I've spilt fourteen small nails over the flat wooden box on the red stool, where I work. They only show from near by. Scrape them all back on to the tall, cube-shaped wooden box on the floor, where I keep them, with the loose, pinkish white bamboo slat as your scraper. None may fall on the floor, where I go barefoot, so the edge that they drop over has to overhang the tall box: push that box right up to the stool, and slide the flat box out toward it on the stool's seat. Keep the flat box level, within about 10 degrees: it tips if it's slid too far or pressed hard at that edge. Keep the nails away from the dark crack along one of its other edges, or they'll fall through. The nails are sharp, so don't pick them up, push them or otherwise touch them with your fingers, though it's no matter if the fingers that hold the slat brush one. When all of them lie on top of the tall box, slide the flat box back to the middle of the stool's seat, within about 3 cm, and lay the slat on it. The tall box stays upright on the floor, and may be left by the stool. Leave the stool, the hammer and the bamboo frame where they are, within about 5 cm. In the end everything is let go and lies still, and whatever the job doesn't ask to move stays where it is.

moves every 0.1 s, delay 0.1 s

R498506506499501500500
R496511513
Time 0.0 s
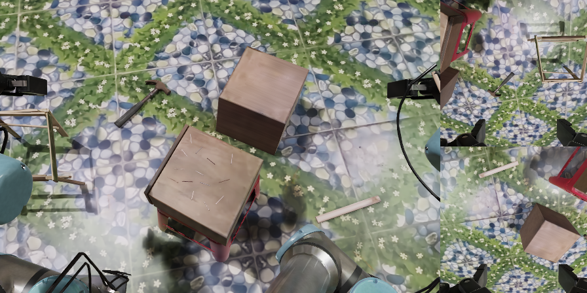C566 R591647343499588547400499499087 L404648344498589546400498499088

R490526530496503500500
R485538544495505500500
R479552559493507500500
R475561570492508500500
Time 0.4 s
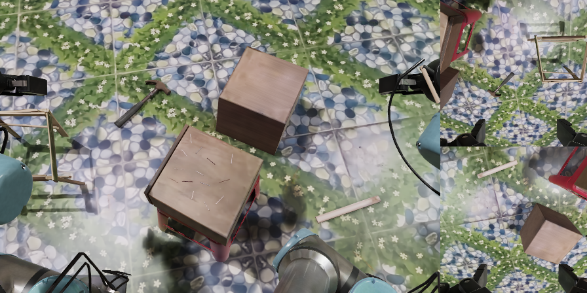C566 R589652349500590544400499501087 L404648344498589546400498499088

R471568577491508500500
R469571581490509501500
R468573583490509501500
R468573584490509501500
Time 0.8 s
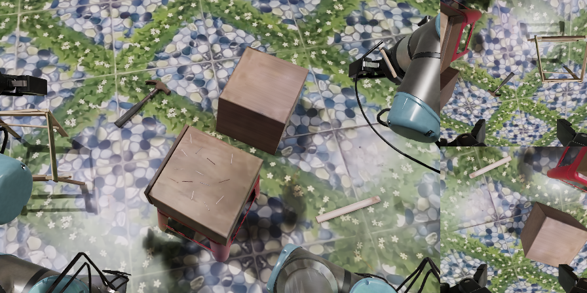C566 R583668366502593537400499508087 L404648344498589546400498499088

R469573584490509501500
R469574584490509501500
R469574584490509501500
R469574585490509501500
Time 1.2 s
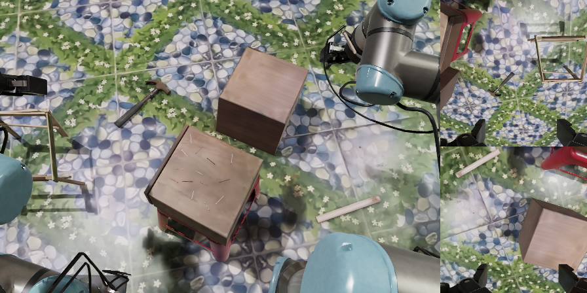C566 R575685386504596529401499516087 L404648344498589546400498499088

R469574585491509502500
R469574585491509502500
R469574584491509502500
R469574584490510502500
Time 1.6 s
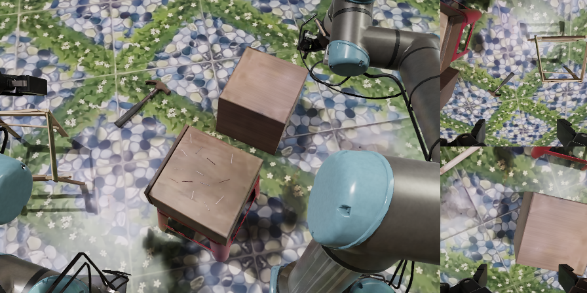C566 R567702406504598520403499523087 L404648344498589546400498499088

R469574584490510503500
R469575584490510503500
R469575584490509503500
R469575583490509503500
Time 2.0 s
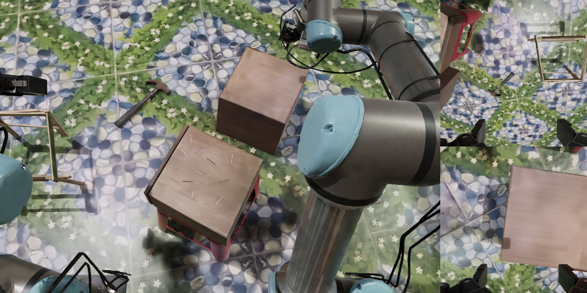C566 R560720427504599512405500531087 L404648344498589546400498499088

R470572580491509503500
R471569576491508503500
R476557562493507503500
R481546550494505503500
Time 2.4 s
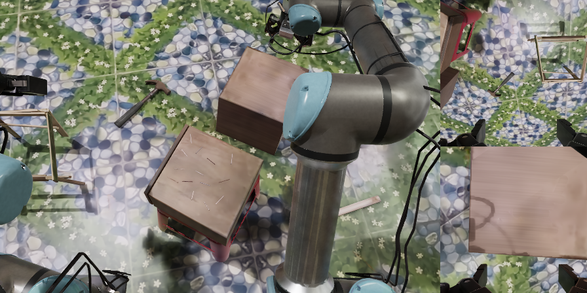C566 R553737446502600504408500538087 L404648344498589546400498499088

R487531532496504502500
R492519519498502501500
R495511510
R498505505
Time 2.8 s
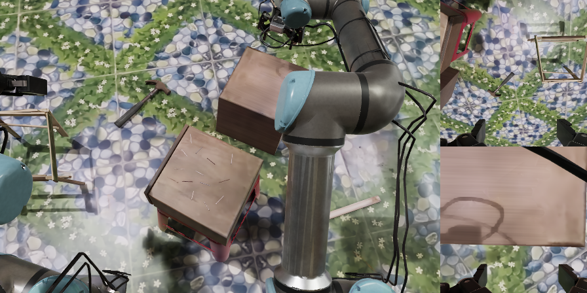C566 R549745455500600500409500541087 L404648344498589546400498499088

R499503502
hold
hold
hold
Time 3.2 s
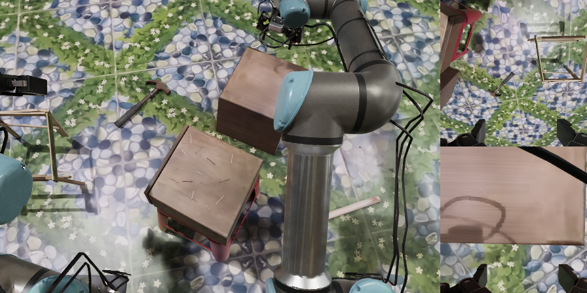C566 R549746456500600500409500542087 L404648344498589546400498499088

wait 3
R500508500
R500517500
R500536500
R500552500
R497551495
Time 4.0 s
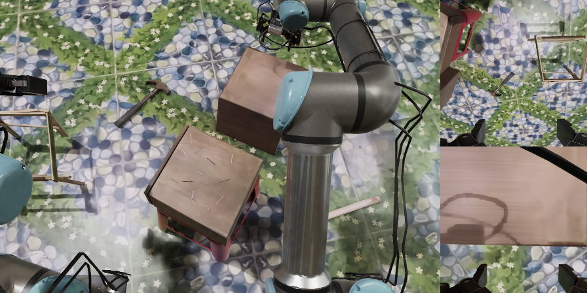C566 R548750456500600500409500542087 L404648344498589546400498499088

R494546489
R493532485
R492520482
R493511480500501500500
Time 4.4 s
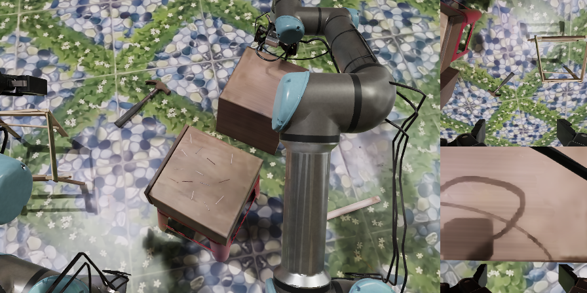C566 R547761454500600500409500542087 L404648344498589546400498499088

R493503480
R493501478
R493500477
R492500474499501500500
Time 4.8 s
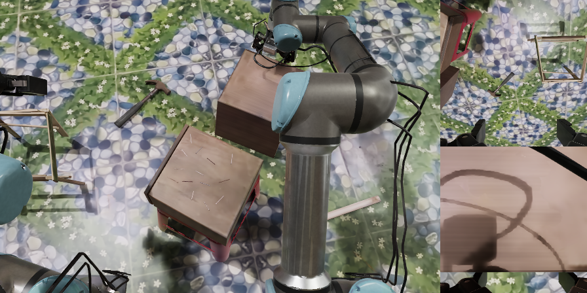C566 R546763450500600500409500542087 L404648344498589546400498499088

R491499471
R490499467
R489499464500502500500
R489499462
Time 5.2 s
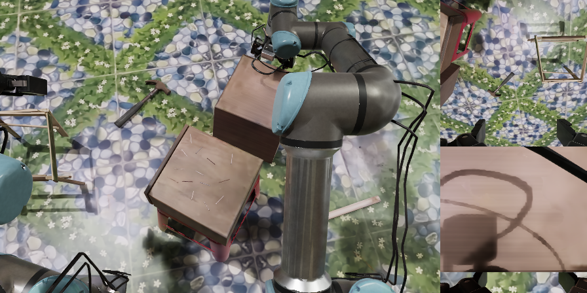C566 R544763443500600500410500543087 L404648344498589546400498499088

R488499460
R488499459
R488499459500502500500
R488499458
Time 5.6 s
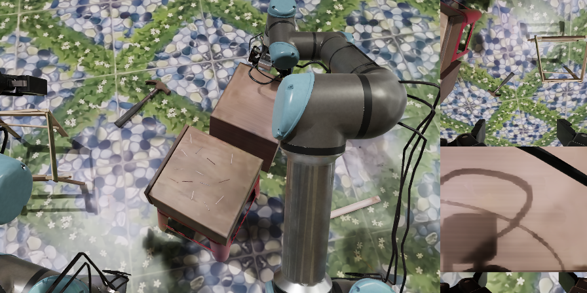C566 R542763434500600500410500544087 L404648344498589546400498499088

R488499458
R488499462
R489499465
R491499471
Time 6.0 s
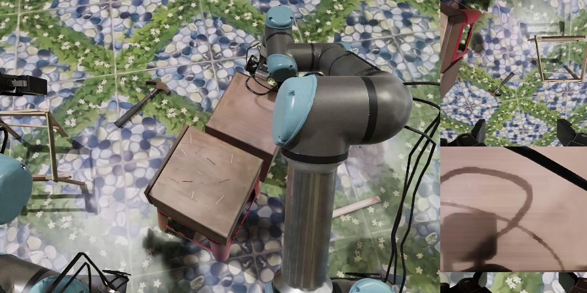C566 R539763425500600500411500545087 L404648344498589546400498499088

R492499476500501501500
R495500483
R496500489
R498500493
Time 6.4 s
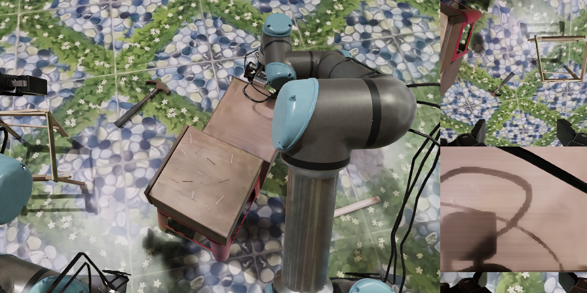C566 R538763419500600500411500546087 L404648344498589546400498499088

R498499496
R499499497
R499499498
hold
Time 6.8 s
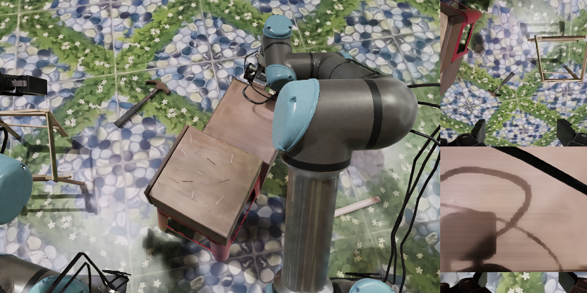C566 R538763418500600500411500546087 L404648344498589546400498499088

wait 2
R504495505499501500500
R508489511499503500500
R530483511499507500495
R551478512500511500495
R574480498500514500492
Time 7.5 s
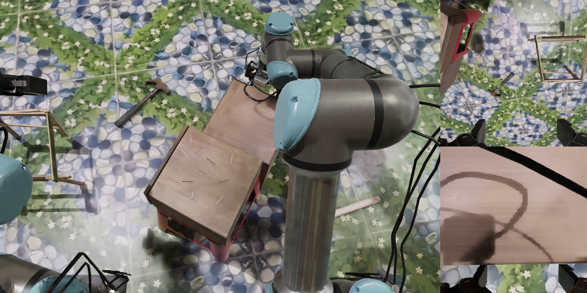C566 R540761419500600499412500548087 L404648344498589546400498499088

R590482486501515500490
R598489471500516500491
R602495461500517499493
R598505448500518499491
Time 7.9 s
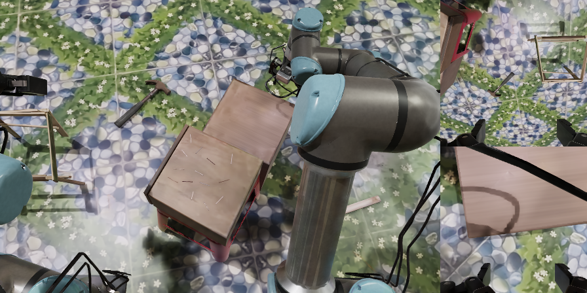C566 R562757416499600499420500560078 L404648344498589546400498499088

R594513439500519499493
R583524428500519500491
R573533420501519500492
R561541414501518500491
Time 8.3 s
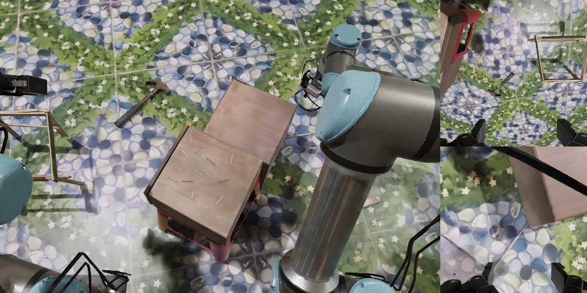C566 R584761401500600499430500571071 L404648344498589546400498499088

R551547409501518500493
R542551407500518500492
R537554405500517500493
R534555405500517500492
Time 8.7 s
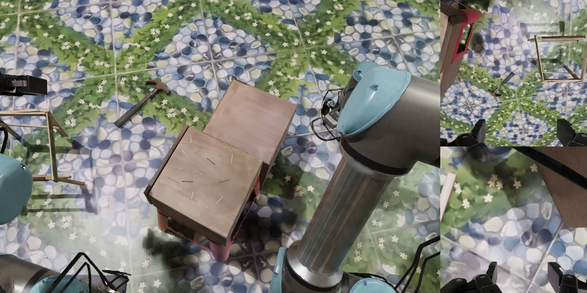C566 R595771383500600500440500580064 L404648344498589546400498499088

R532557404500517500493
R531557404500517500491
R530557404500517500493
R529555407500516500492
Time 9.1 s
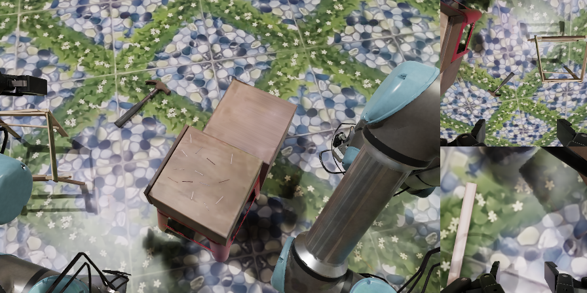C566 R604785360500600500452500588058 L404648344498589546400498499088

R527553411500515500494
R522543426500513500495
R518534441500510500500
R512522461500507500500
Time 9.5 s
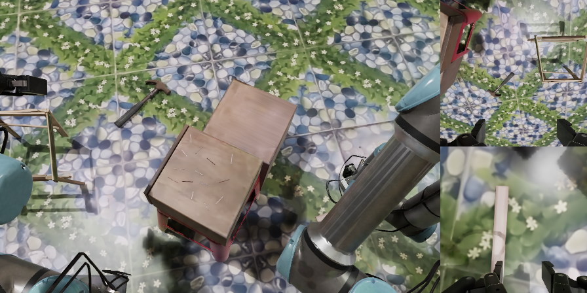C566 R611798339500600500463500593051 L404648344498589546400498499088

R507514476500504500500
R504507487
R502504494
R502502497
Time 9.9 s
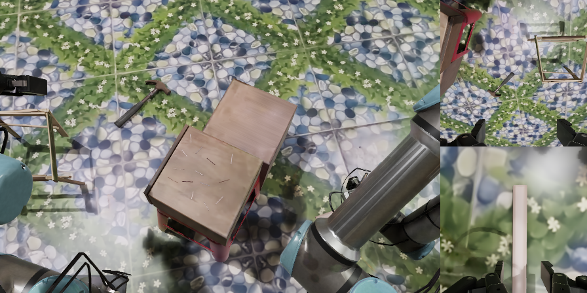C566 R613802332499600500468500595050 L404648344498589546400498499088

R501501499
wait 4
R501506501
R501513502
R501521503
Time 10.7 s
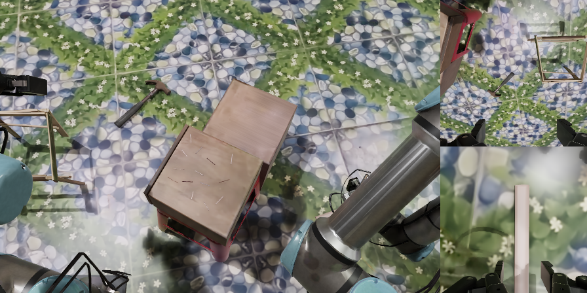C566 R613803331499600500468500595050 L404648344498589546400498499088

R501528503
R500527503
R500524502
R500520501
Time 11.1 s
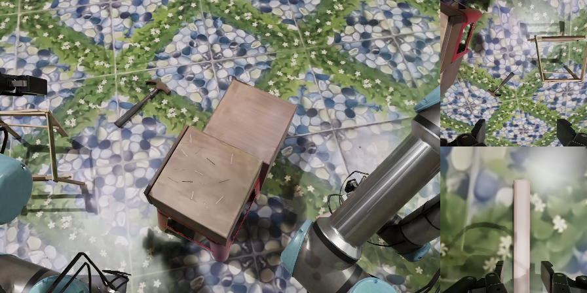C566 R614808332499600500468500595050 L404648344498589546400498499088

R500518501
R500513501500500499486
R500509501500500499486
R500505500500500500460
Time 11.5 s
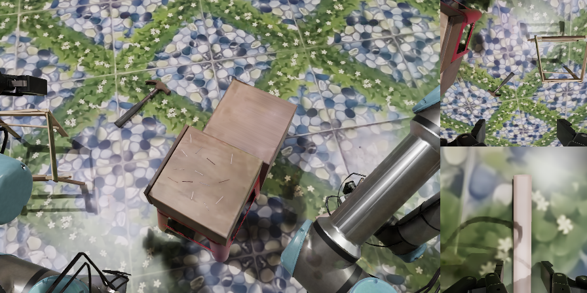C566 R614813332500600500468500595050 L404648344498589546400498499088

R500502500500500500460
R500500500500500500460
R500500501500500500464
R500499501500500500475
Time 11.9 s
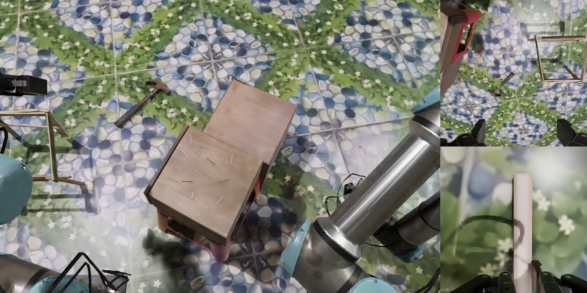C566 R614814332500600500468500595023 L404648344498589546400498499088

R500499501500500500479
R500499500500500500479
R499499500500500500479
R498491500500499500490
R496482500500498500490
R486461501500495500490
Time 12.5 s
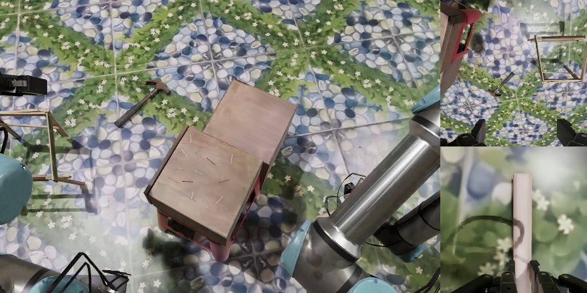C566 R614813332500600500468500595021 L404648344498589546400498499088

R478442502500493500490
R467424503500491500490
R459411503500490500490
R452404503500489500490
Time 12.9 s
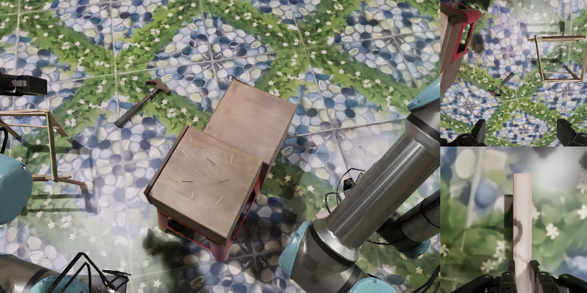C566 R609801333500600500463500593021 L404648344498589546400498499088

R448400503500488500490
R445399503500488500490
R444398503500488500490
R443398502500488500490
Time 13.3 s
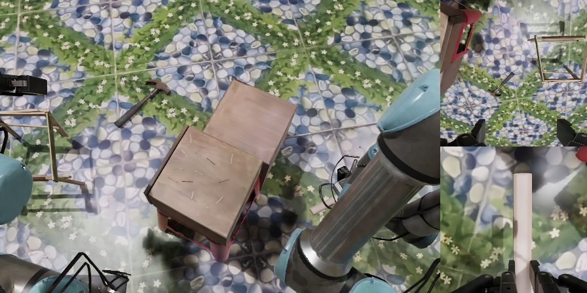C566 R598777334500600500454500589021 L404648344498589546400498499088

R442398502500488500490
R439399503500488500490
R437401504500487500490
R431405505500487500490
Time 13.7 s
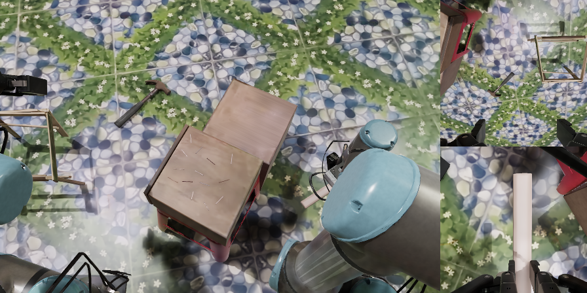C566 R584752335500600500446500584021 L404648344498589546400498499088

R426409505500487500490
R419416506500486500490
R413422506500486500490
R406432507500486500490
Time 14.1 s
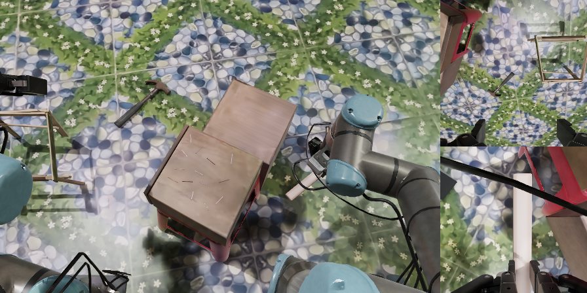C566 R566731336500600500437500577021 L404648344498589546400498499088

R400440508500485500490
R395451509500485500490
R391461510500485500490
R387473510500486500490
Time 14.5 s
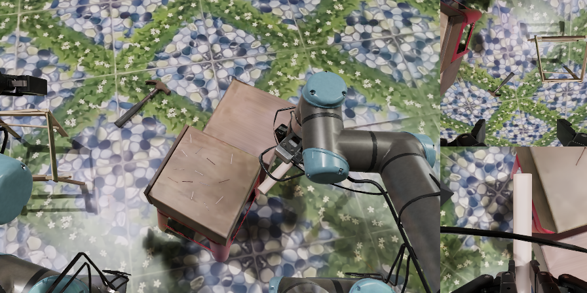C566 R540714338500600500427500568021 L404648344498589546400498499088

R385483510500486500490
R383493510500487500490
R383502510500487500490
R383510511500487500490
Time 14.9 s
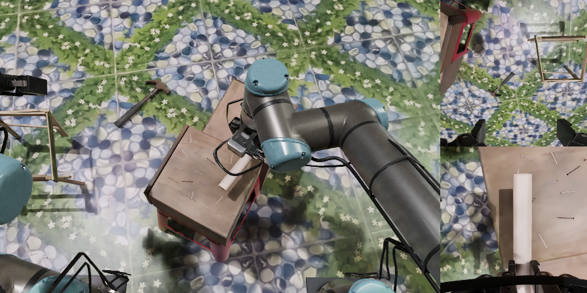C566 R516710340500600500420500560021 L404648344498589546400498499088

R383515511500487500490
R388519511500488500490
R392520510500489500490
R411518508500491500490
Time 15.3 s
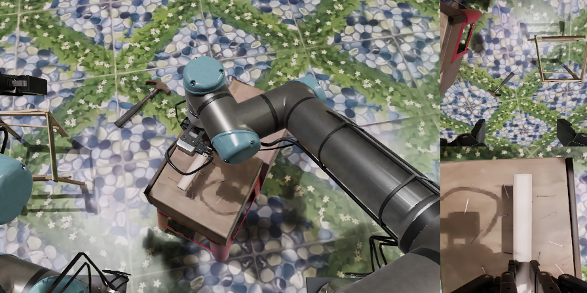C566 R489713342500600500414500551021 L404648344498589546400498499088

R428515507500493500490
R452511505500495500490
R471507503500497500490
R484504502
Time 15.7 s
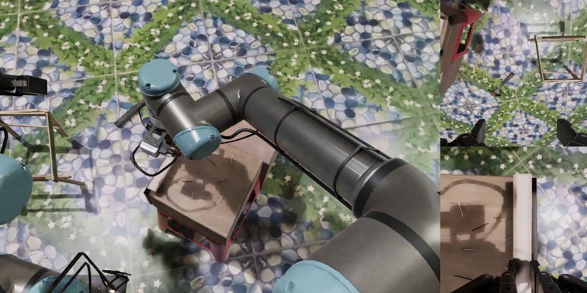C566 R470717344500600500411500546021 L404648344498589546400498499088

R492503502
R496502501
R498501501
hold
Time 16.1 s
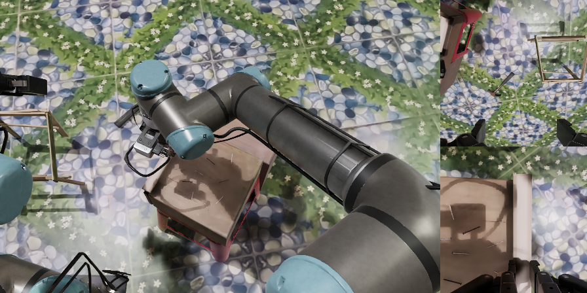C566 R467717344500600499411501545021 L404648344498589546400498499088

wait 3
R501505501
R501509501
R501513501
R502516500
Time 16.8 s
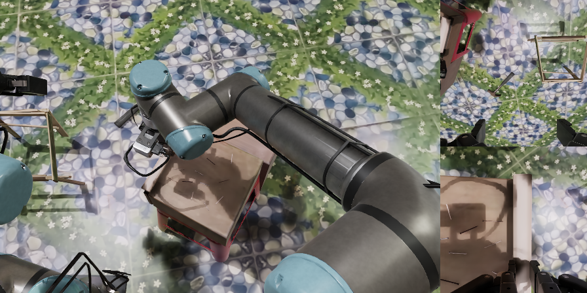C566 R467718344500600500410500545021 L404648344498589546400498499088

R502514500500500500514
R501511500500500500507
R501508499
R501505499
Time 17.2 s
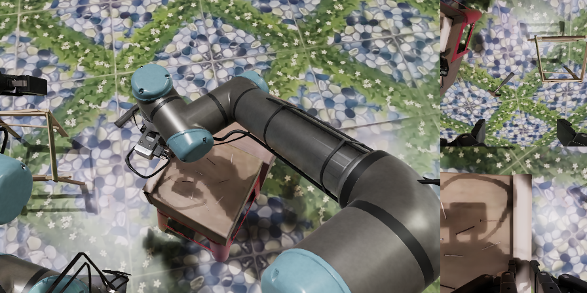C566 R467721344500600500410500545021 L404648344498589546400498499088

R507503496
R512502493500500500491
R522502488500500500494
R530500485500500500494
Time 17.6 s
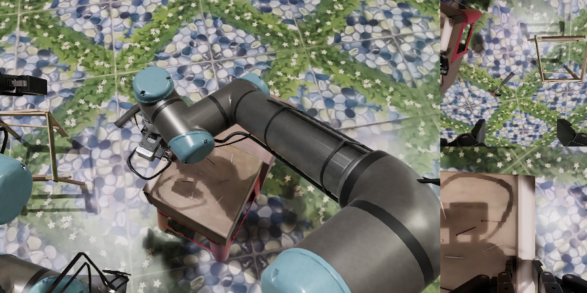C566 R468722344500600500410500545028 L404648344498589546400498499088

R536501481500500500494
R541502478
R500500500500500500500
R500500500
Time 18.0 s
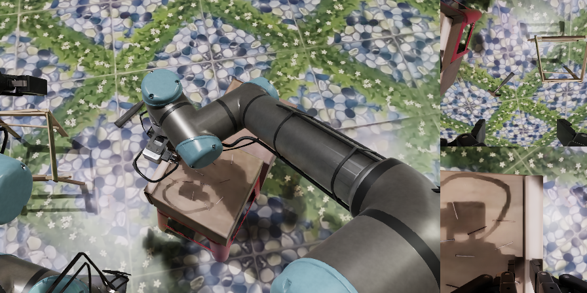C566 R472721342499600501410499545022 L404648344498589546400498499088

R491500504
R491500504
R495500502
R498500501
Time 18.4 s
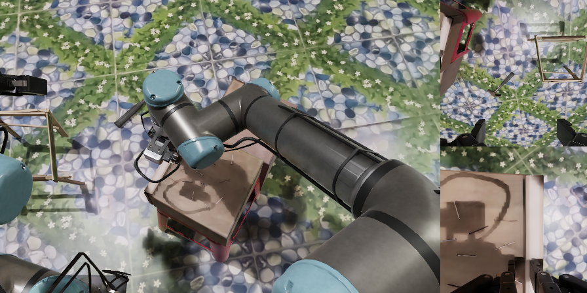C566 R471721342499600501410499545022 L404648344498589546400498499088

hold
hold
hold
hold
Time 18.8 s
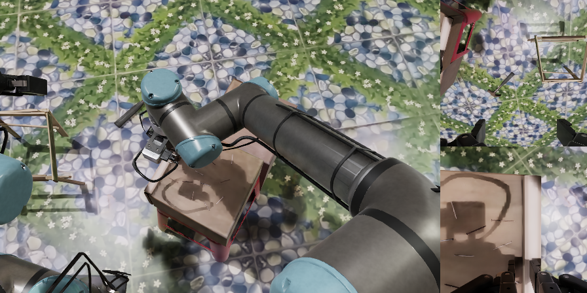C566 R471721343499600501410499545022 L404648344498589546400498499088

hold
hold
hold
hold
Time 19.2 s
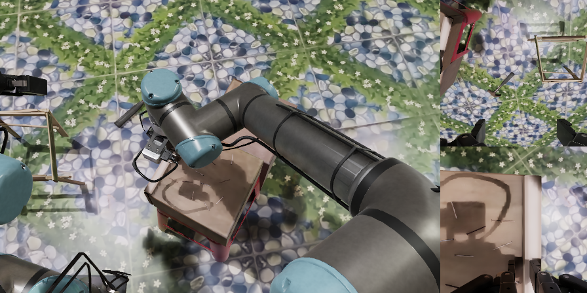C566 R471721343499600501410499545022 L404648344498589546400498499088

hold
hold
hold
hold
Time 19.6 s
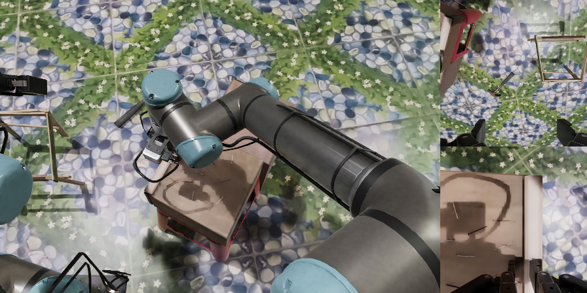C566 R471721342499600501410499545022 L404648344498589546400498499088

hold
R500497500
R500493500499500499500
R497493501499500499520
R493494503499500499520
R490496504499500499520
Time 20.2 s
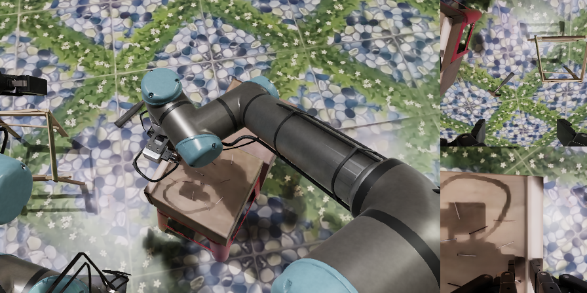C566 R471720342500600500410500545022 L404648344498589546400498499088

R487498504499500500520
R490499503500500500510
R492500502
R495500501
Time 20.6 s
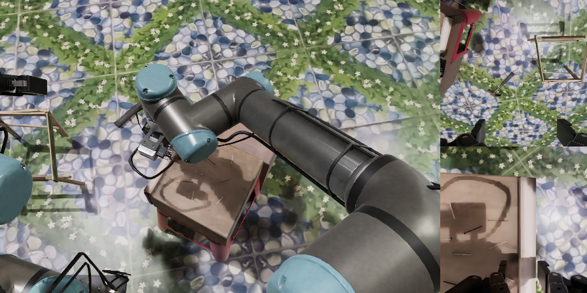C566 R469720343500600500411500545042 L404648344498589546400498499088

R497500500
R498500500
R498500500
hold
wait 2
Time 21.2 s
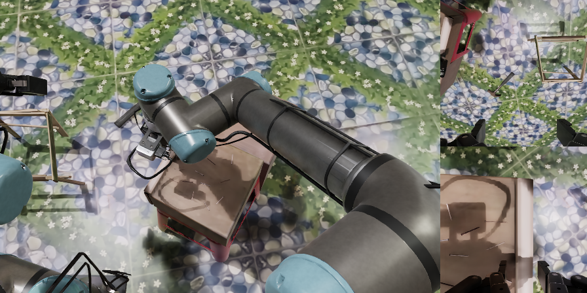C566 R468720343500600500411500545042 L404648344498589546400498499088

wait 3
R500503500496500492500
R500505500492500484500
R500508500489500480500
R500509500489500479500
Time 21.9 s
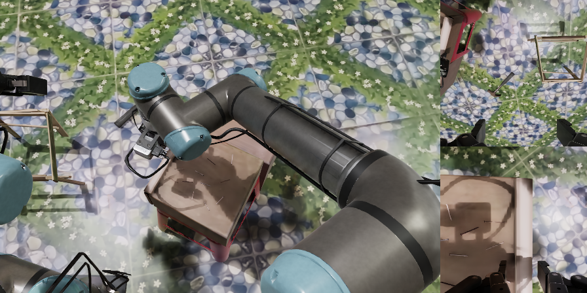C566 R468720344505600497411506545042 L404648344498589546400498499088

R499509500491500483500
R499509500493500487500
R499507500495500492460
R500505500497500495460
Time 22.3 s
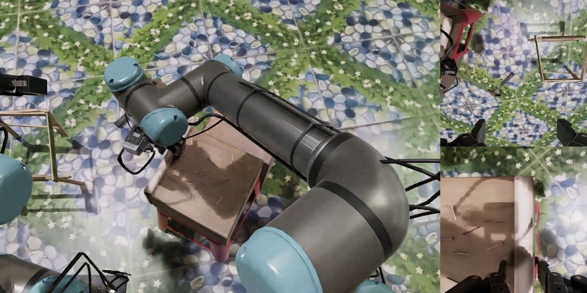C566 R468722344520597490413522544042 L404648344498589546400498499088

R500503500498500497460
hold
R501501500500500499468
R501500500500500500478
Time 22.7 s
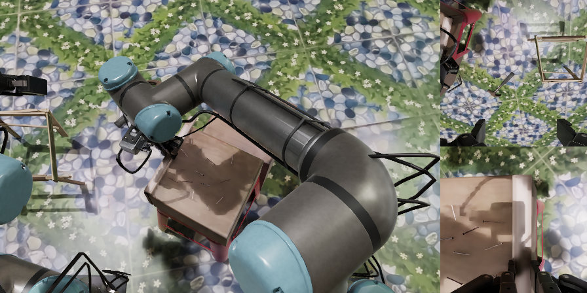C566 R467723344523597488414526543021 L404648344498589546400498499088

R501500499500500500478
R501500499500500500478
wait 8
R501500499502500504490
R502499499504500509490
R502499499507500514490
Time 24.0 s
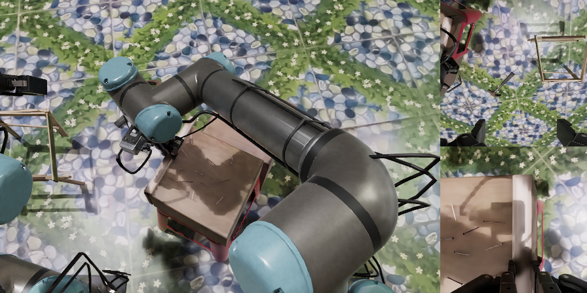C566 R468723344522597489413525543021 L404648344498589546400498499088

R502498499509500518490
R503499498509500518490
R504499498509500517490
R506499496507500513490
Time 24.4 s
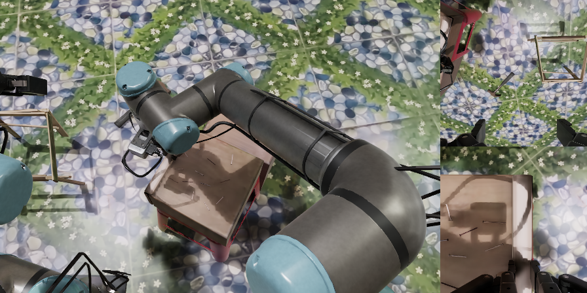C566 R468723343508600496411509544021 L404648344498589546400498499088

R509499495505500509490
R509499495503500505514
R508500496501500503506
R506500497
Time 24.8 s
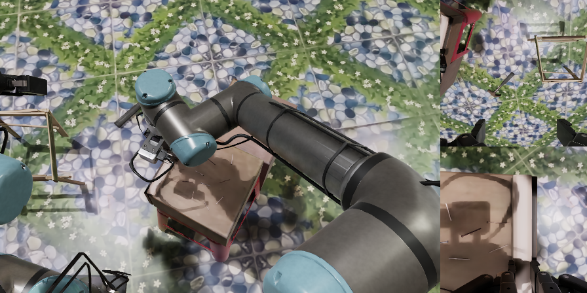C566 R470723343501600500411501545021 L404648344498589546400498499088

R504500498
R509500496
R513498493500500500492
R523498488500500500495
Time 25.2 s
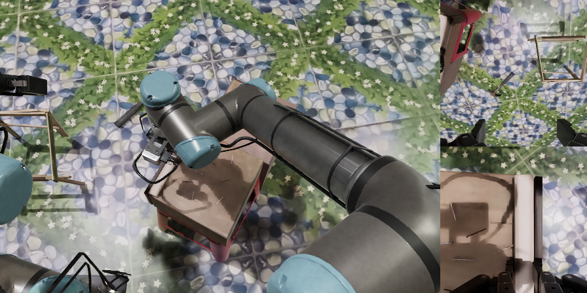C566 R471723342500600499411500545027 L404648344498589546400498499088

R531498484500500500495
R538498481500500500495
R542498479
R540499480
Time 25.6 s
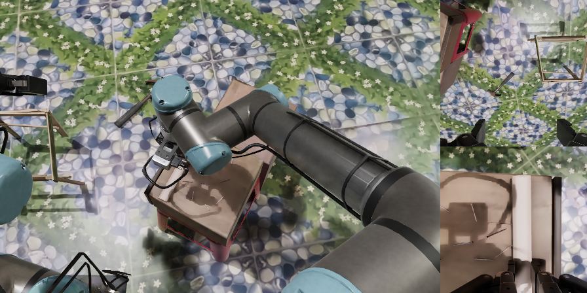C566 R478723338500600499411501545022 L404648344498589546400498499088

R537500482
R526499487501500500477
R517499492501500500477
R509499496501500500477
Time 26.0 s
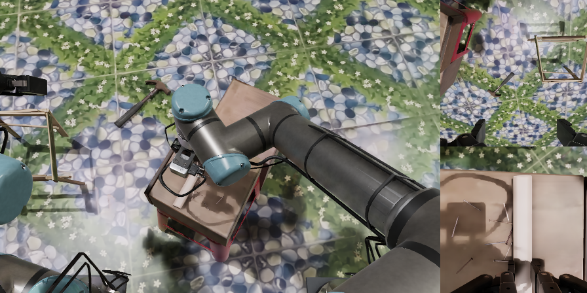C566 R487723334501600499411501545022 L404648344498589546400498499088

R504499498
R502499499500500501479
R501499500500500501479
R500499500500500501479
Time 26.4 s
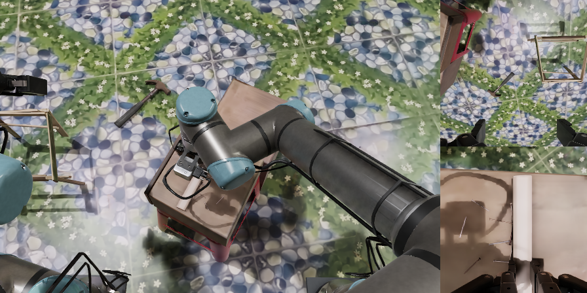C566 R489723333501600500411501545021 L404648344498589546400498499088

hold
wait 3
R498491500500499499490
R497481499500498499490
R491478483500480499490
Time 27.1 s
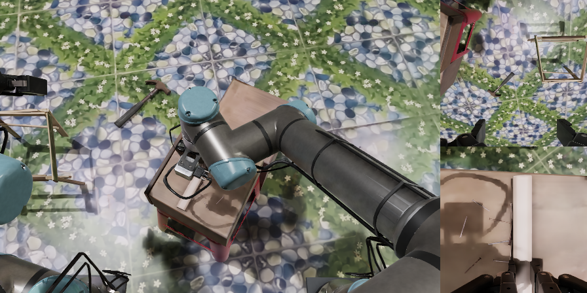C566 R489722333500600500410500545021 L404648344498589546400498499088

R485477468500463500490
R480483452500447500490
R477489441500436500490
R476495434500430500490
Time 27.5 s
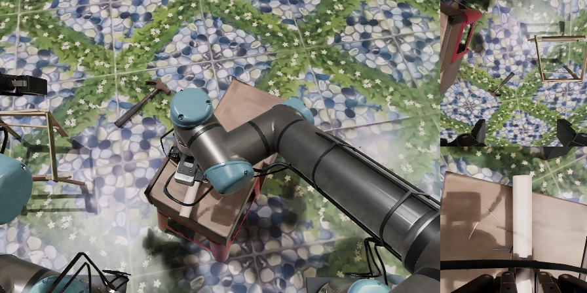C566 R486717327500600500402500521021 L404648344498589546400498499088

R475498431500427500490
R475499430500426500490
R475500429500425500490
R477511433500428500490
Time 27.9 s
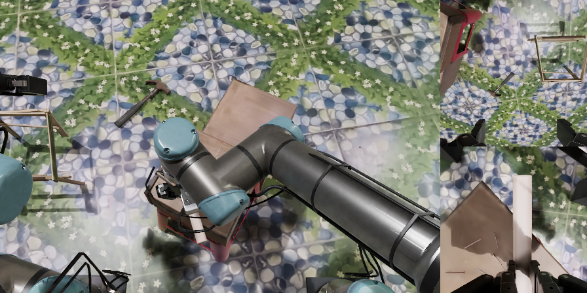C566 R480716311500600500407500462021 L404648344498589546400498499088

R479521437500432500490
R487535458500450500490
R495545478500466500490
R502539496500481499490
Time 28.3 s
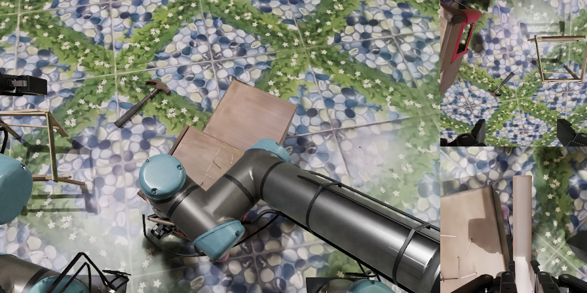C566 R475720297500600500441500419021 L404648344498589546400498499088

R507529509500490499490
R512518520500496499490
R516510528
R518505534
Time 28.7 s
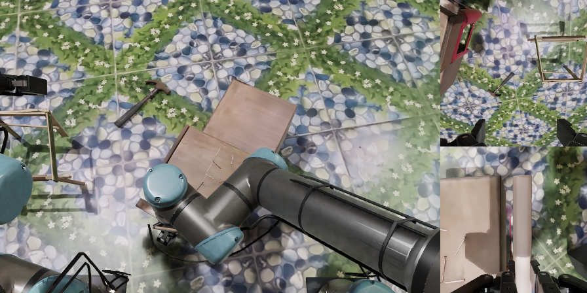C566 R476728298500600500451500413021 L404648344498589546400498499088

R520503538
R521502540
R521501541
R519500540
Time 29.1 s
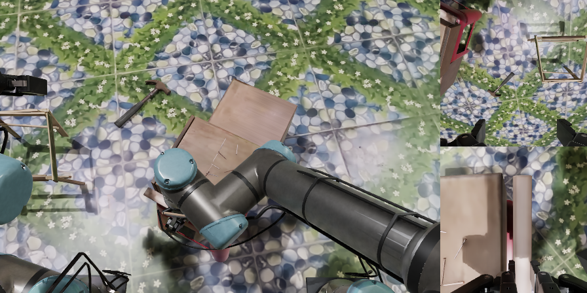C566 R480729306500600500451500413021 L404648344498589546400498499088

R518500538
R513500528
R509500519
R502496505
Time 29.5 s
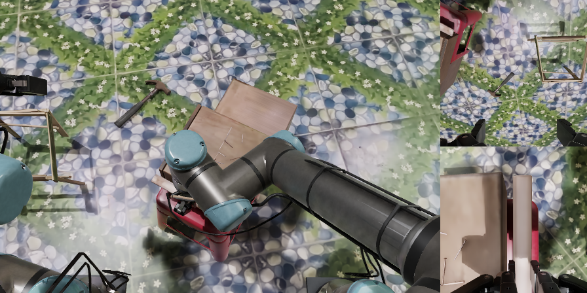C566 R484729315500600500451500413021 L404648344498589546400498499088

R496492493
R493476492
R492460494
R496460505
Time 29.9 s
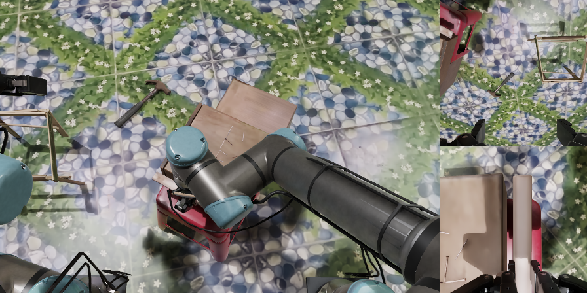C566 R484727315501600500451500413021 L404648344498589546400498499088

R500466514
R501477514
R502487511
R501493506
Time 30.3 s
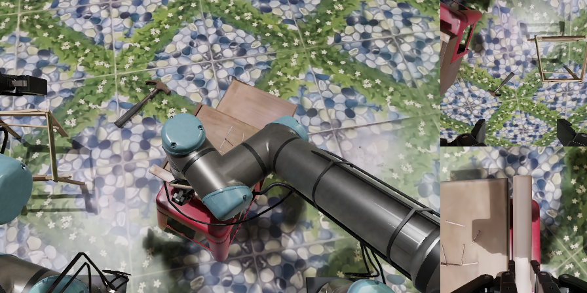C566 R484718318500600500451500413021 L404648344498589546400498499088

R500496502
R500498500
hold
hold
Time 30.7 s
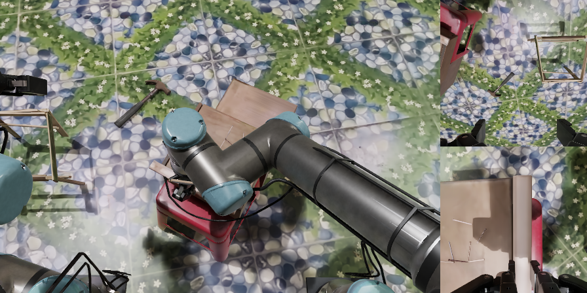C566 R484717319501600500451500413021 L404648344498589546400498499088

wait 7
R499502506500499500490
R497503513500498500490
R495507524500497500490
R493509534500496501490
R494513532500496501490
R495516527500497500490
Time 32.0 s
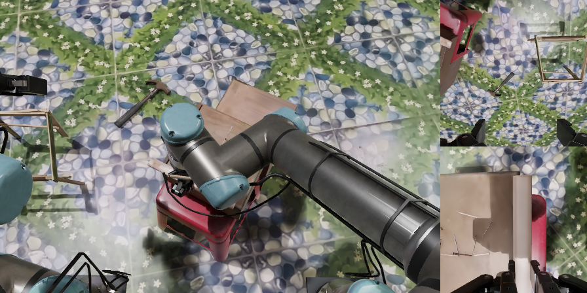C566 R483718323501600500453500412021 L404648344498589546400498499088

R497514518500498500514
R498512511500499500506
R499508507
R500505504
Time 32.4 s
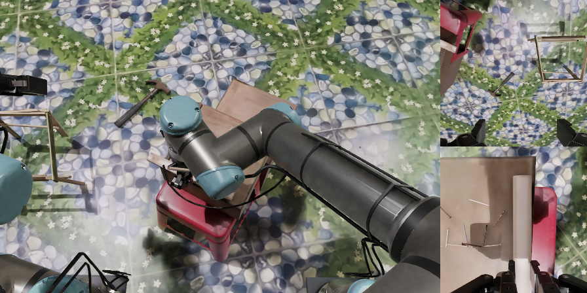C566 R482722328500600500455500411021 L404648344498589546400498499088

R503503509
R506502513500500500491
R512501523500500500495
R516501531500501500495
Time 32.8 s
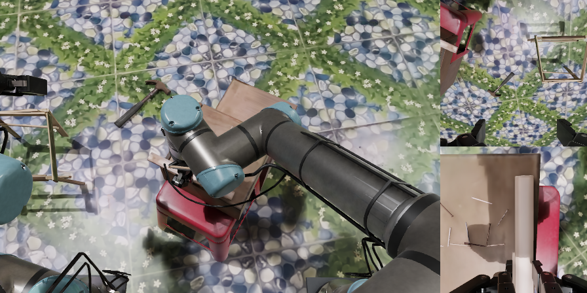C566 R482723329500600500455500411027 L404648344498589546400498499088

R519500538500501500495
R521500541
R523500543
R523500544
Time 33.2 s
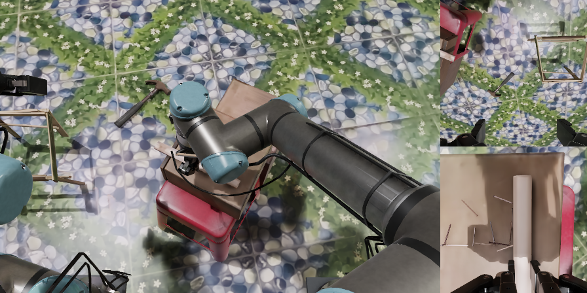C566 R486723338500600500454500411022 L404648344498589546400498499088

R524501545
R524501545
R524501545
R524501544
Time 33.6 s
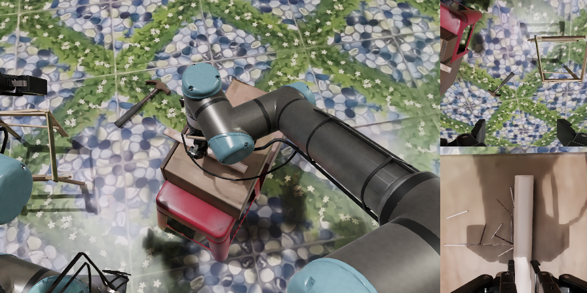C566 R491723348500600500454500411022 L404648344498589546400498499088

R524501543
R523501542
R522501541500500500477
R521501539500500500477
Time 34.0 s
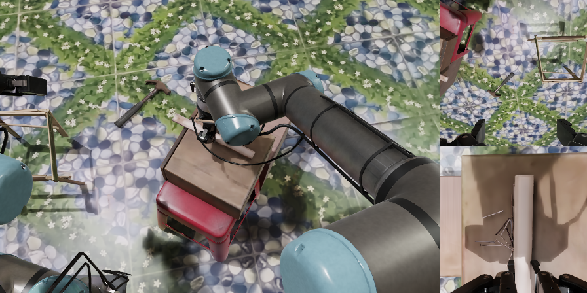C566 R496723358500600500454500411022 L404648344498589546400498499088

R520501537500500500477
R520501536
R519501535500501500478
R519501535500501500479
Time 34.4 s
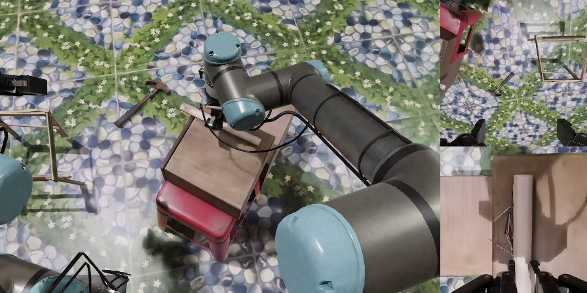C566 R501723368500600500454500411021 L404648344498589546400498499088

R519501534499500500479
R519501534
R518501532
R517501530
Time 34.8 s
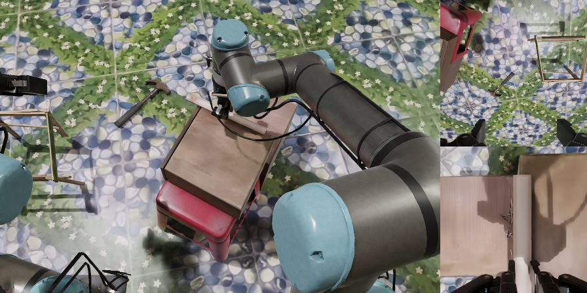C566 R505723376500600500454500411021 L404648344498589546400498499088

R512501523
R508501515
R505501509
R503501505
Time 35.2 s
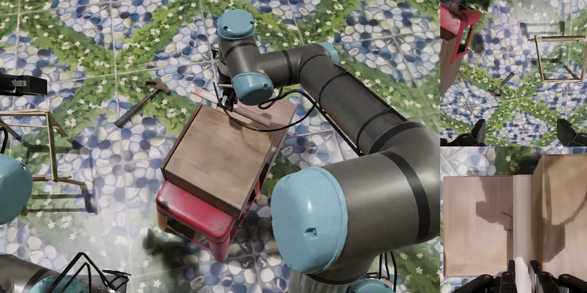C566 R508723382500600499454500411021 L404648344498589546400498499088

R502500503
hold
hold
hold
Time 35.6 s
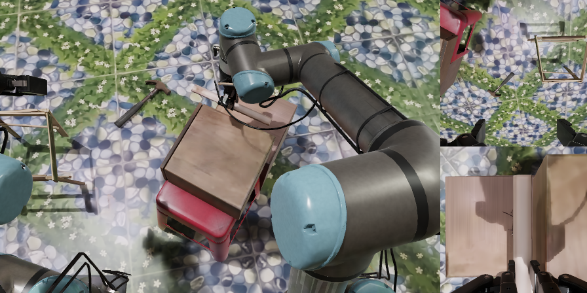C566 R509723382500600499454499411021 L404648344498589546400498499088

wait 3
R505504496
R511508493
R519514489
R525517487
R521516483
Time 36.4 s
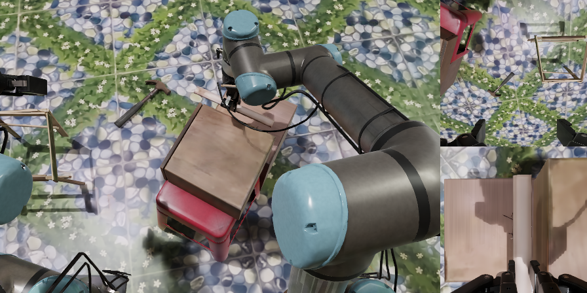C566 R511725381500600499454499411021 L404648344498589546400498499088

R515513481
R505508478
R497504476
R491502473
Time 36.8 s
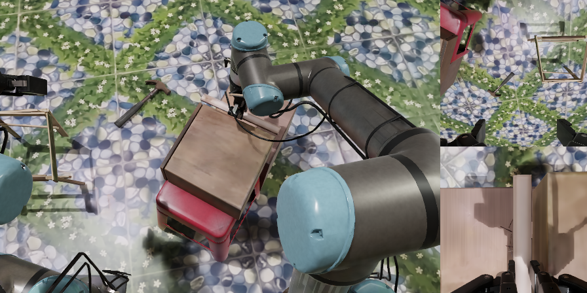C566 R515728377500600499454499411021 L404648344498589546400498499088

R486501470
R483501467
R482500466
R483500468
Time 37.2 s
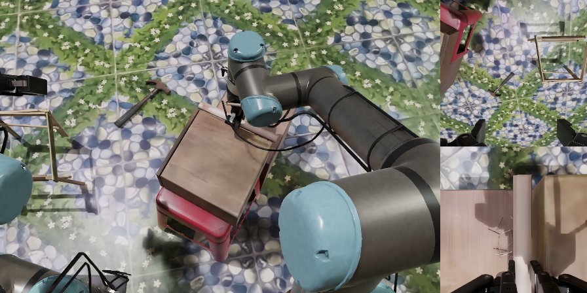C566 R513728371500600499454499411021 L404648344498589546400498499088

R484500469
R488500477
R492500484
R495500491
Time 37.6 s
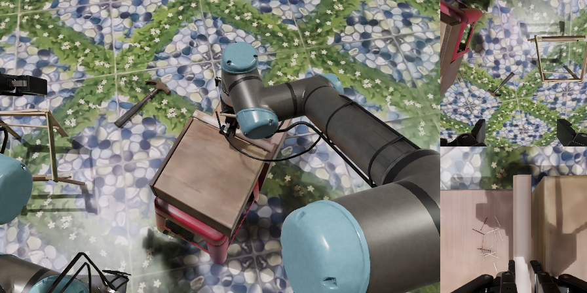C566 R509728364500600499454499411021 L404648344498589546400498499088

R497500495
R498500497
R498500497
R499500498
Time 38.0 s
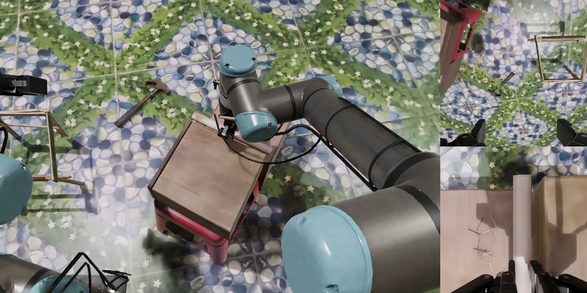C566 R509728363500600499454499411021 L404648344498589546400498499088

hold
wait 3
R500492501
R501484502
R498472496
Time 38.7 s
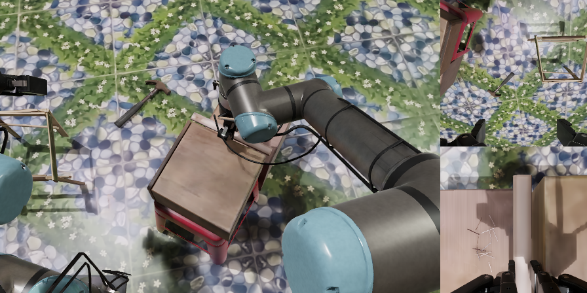C566 R508728362500600499454499411021 L404648344498589546400498499088

R494461490
R485466472
R476474456
R472487448
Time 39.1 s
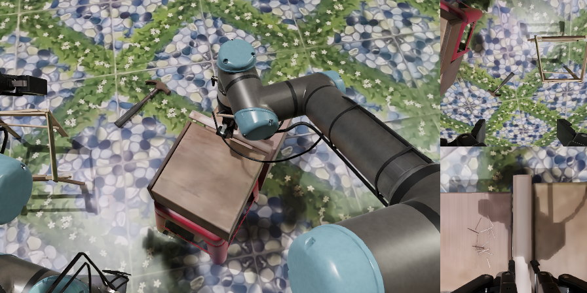C566 R507721359500600499454499411021 L404648344498589546400498499088

R471498444
R478507456
R485514469
R491513483501500500523
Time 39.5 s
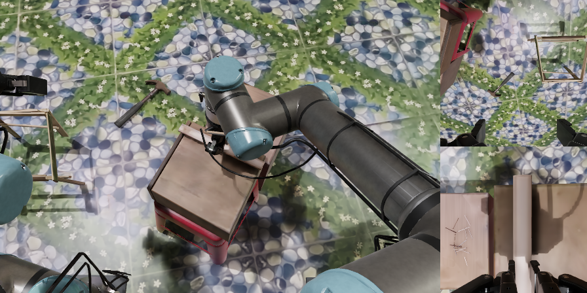C566 R501719347500600499454499411021 L404648344498589546400498499088

R495510491501500500523
R498506497501500500524
R499503499500501500523
R500502500500501500521
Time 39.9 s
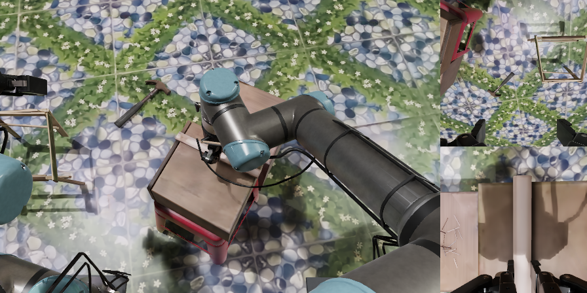C566 R499722343500600499454500411031 L404648344498589546400498499088

R500501501500501500505
hold
hold
hold
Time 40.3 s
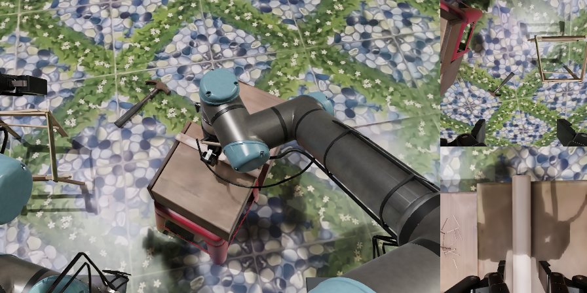C566 R499722343500600499453500412044 L404648344498589546400498499088

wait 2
R500490500
R500481500
R511462497
R522445494
R547443486500499500510
R568445480500499500510
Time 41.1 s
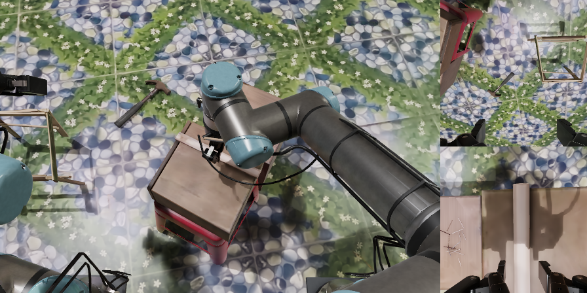C566 R501715343500600499453500412044 L404648344498589546400498499088

R585451474500499500517
R596457469500500500517
R598462468500500500516
R596465468500500500513
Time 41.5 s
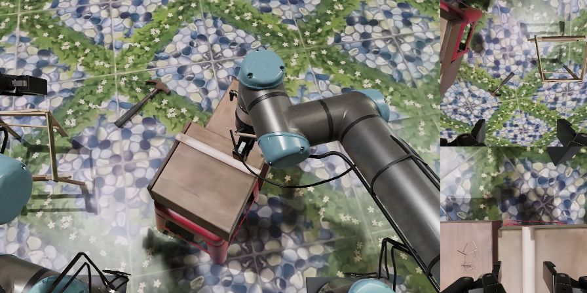C566 R520702338500600500454500411057 L404648344498589546400498499088

R580472473500500500511
R564478477500500500508
R542485484500500500505
R525491490
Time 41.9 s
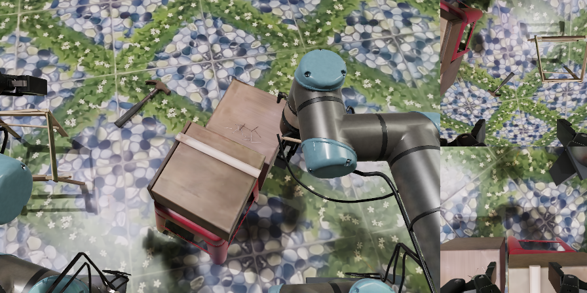C566 R540695332500600500454500411068 L404648344498589546400498499088

R513495494
R506498497
R503499498
R502500498
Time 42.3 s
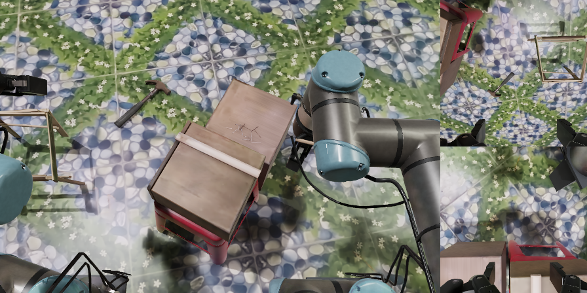C566 R545693331500600500454500411070 L404648344498589546400498499088

hold
hold
hold
hold
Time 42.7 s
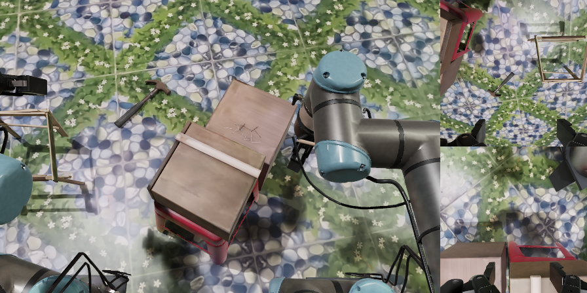C566 R545693330500600500454500411070 L404648344498589546400498499088

hold
hold
hold
hold
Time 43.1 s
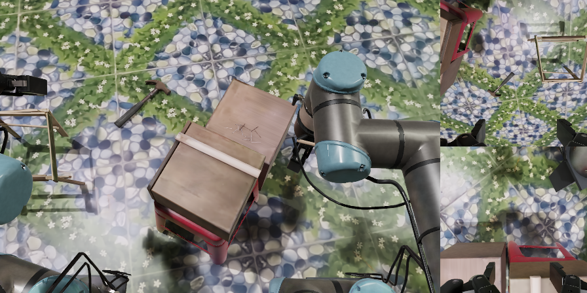C566 R545693330500600500454500411070 L404648344498589546400498499088

hold
hold
hold
hold
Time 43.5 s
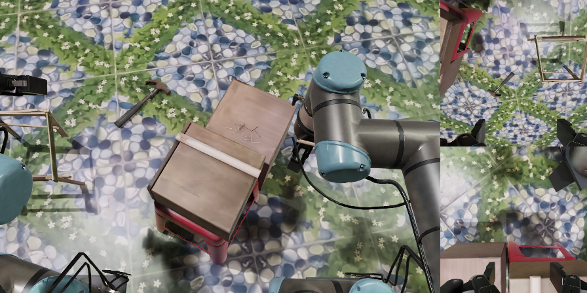C566 R545693330500600500454500411070 L404648344498589546400498499088

hold
hold
hold
hold
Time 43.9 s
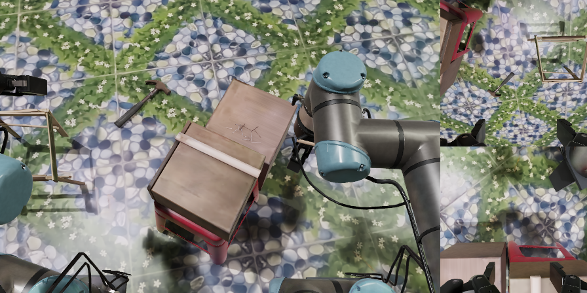C566 R545693330500600500454500411070 L404648344498589546400498499088

done
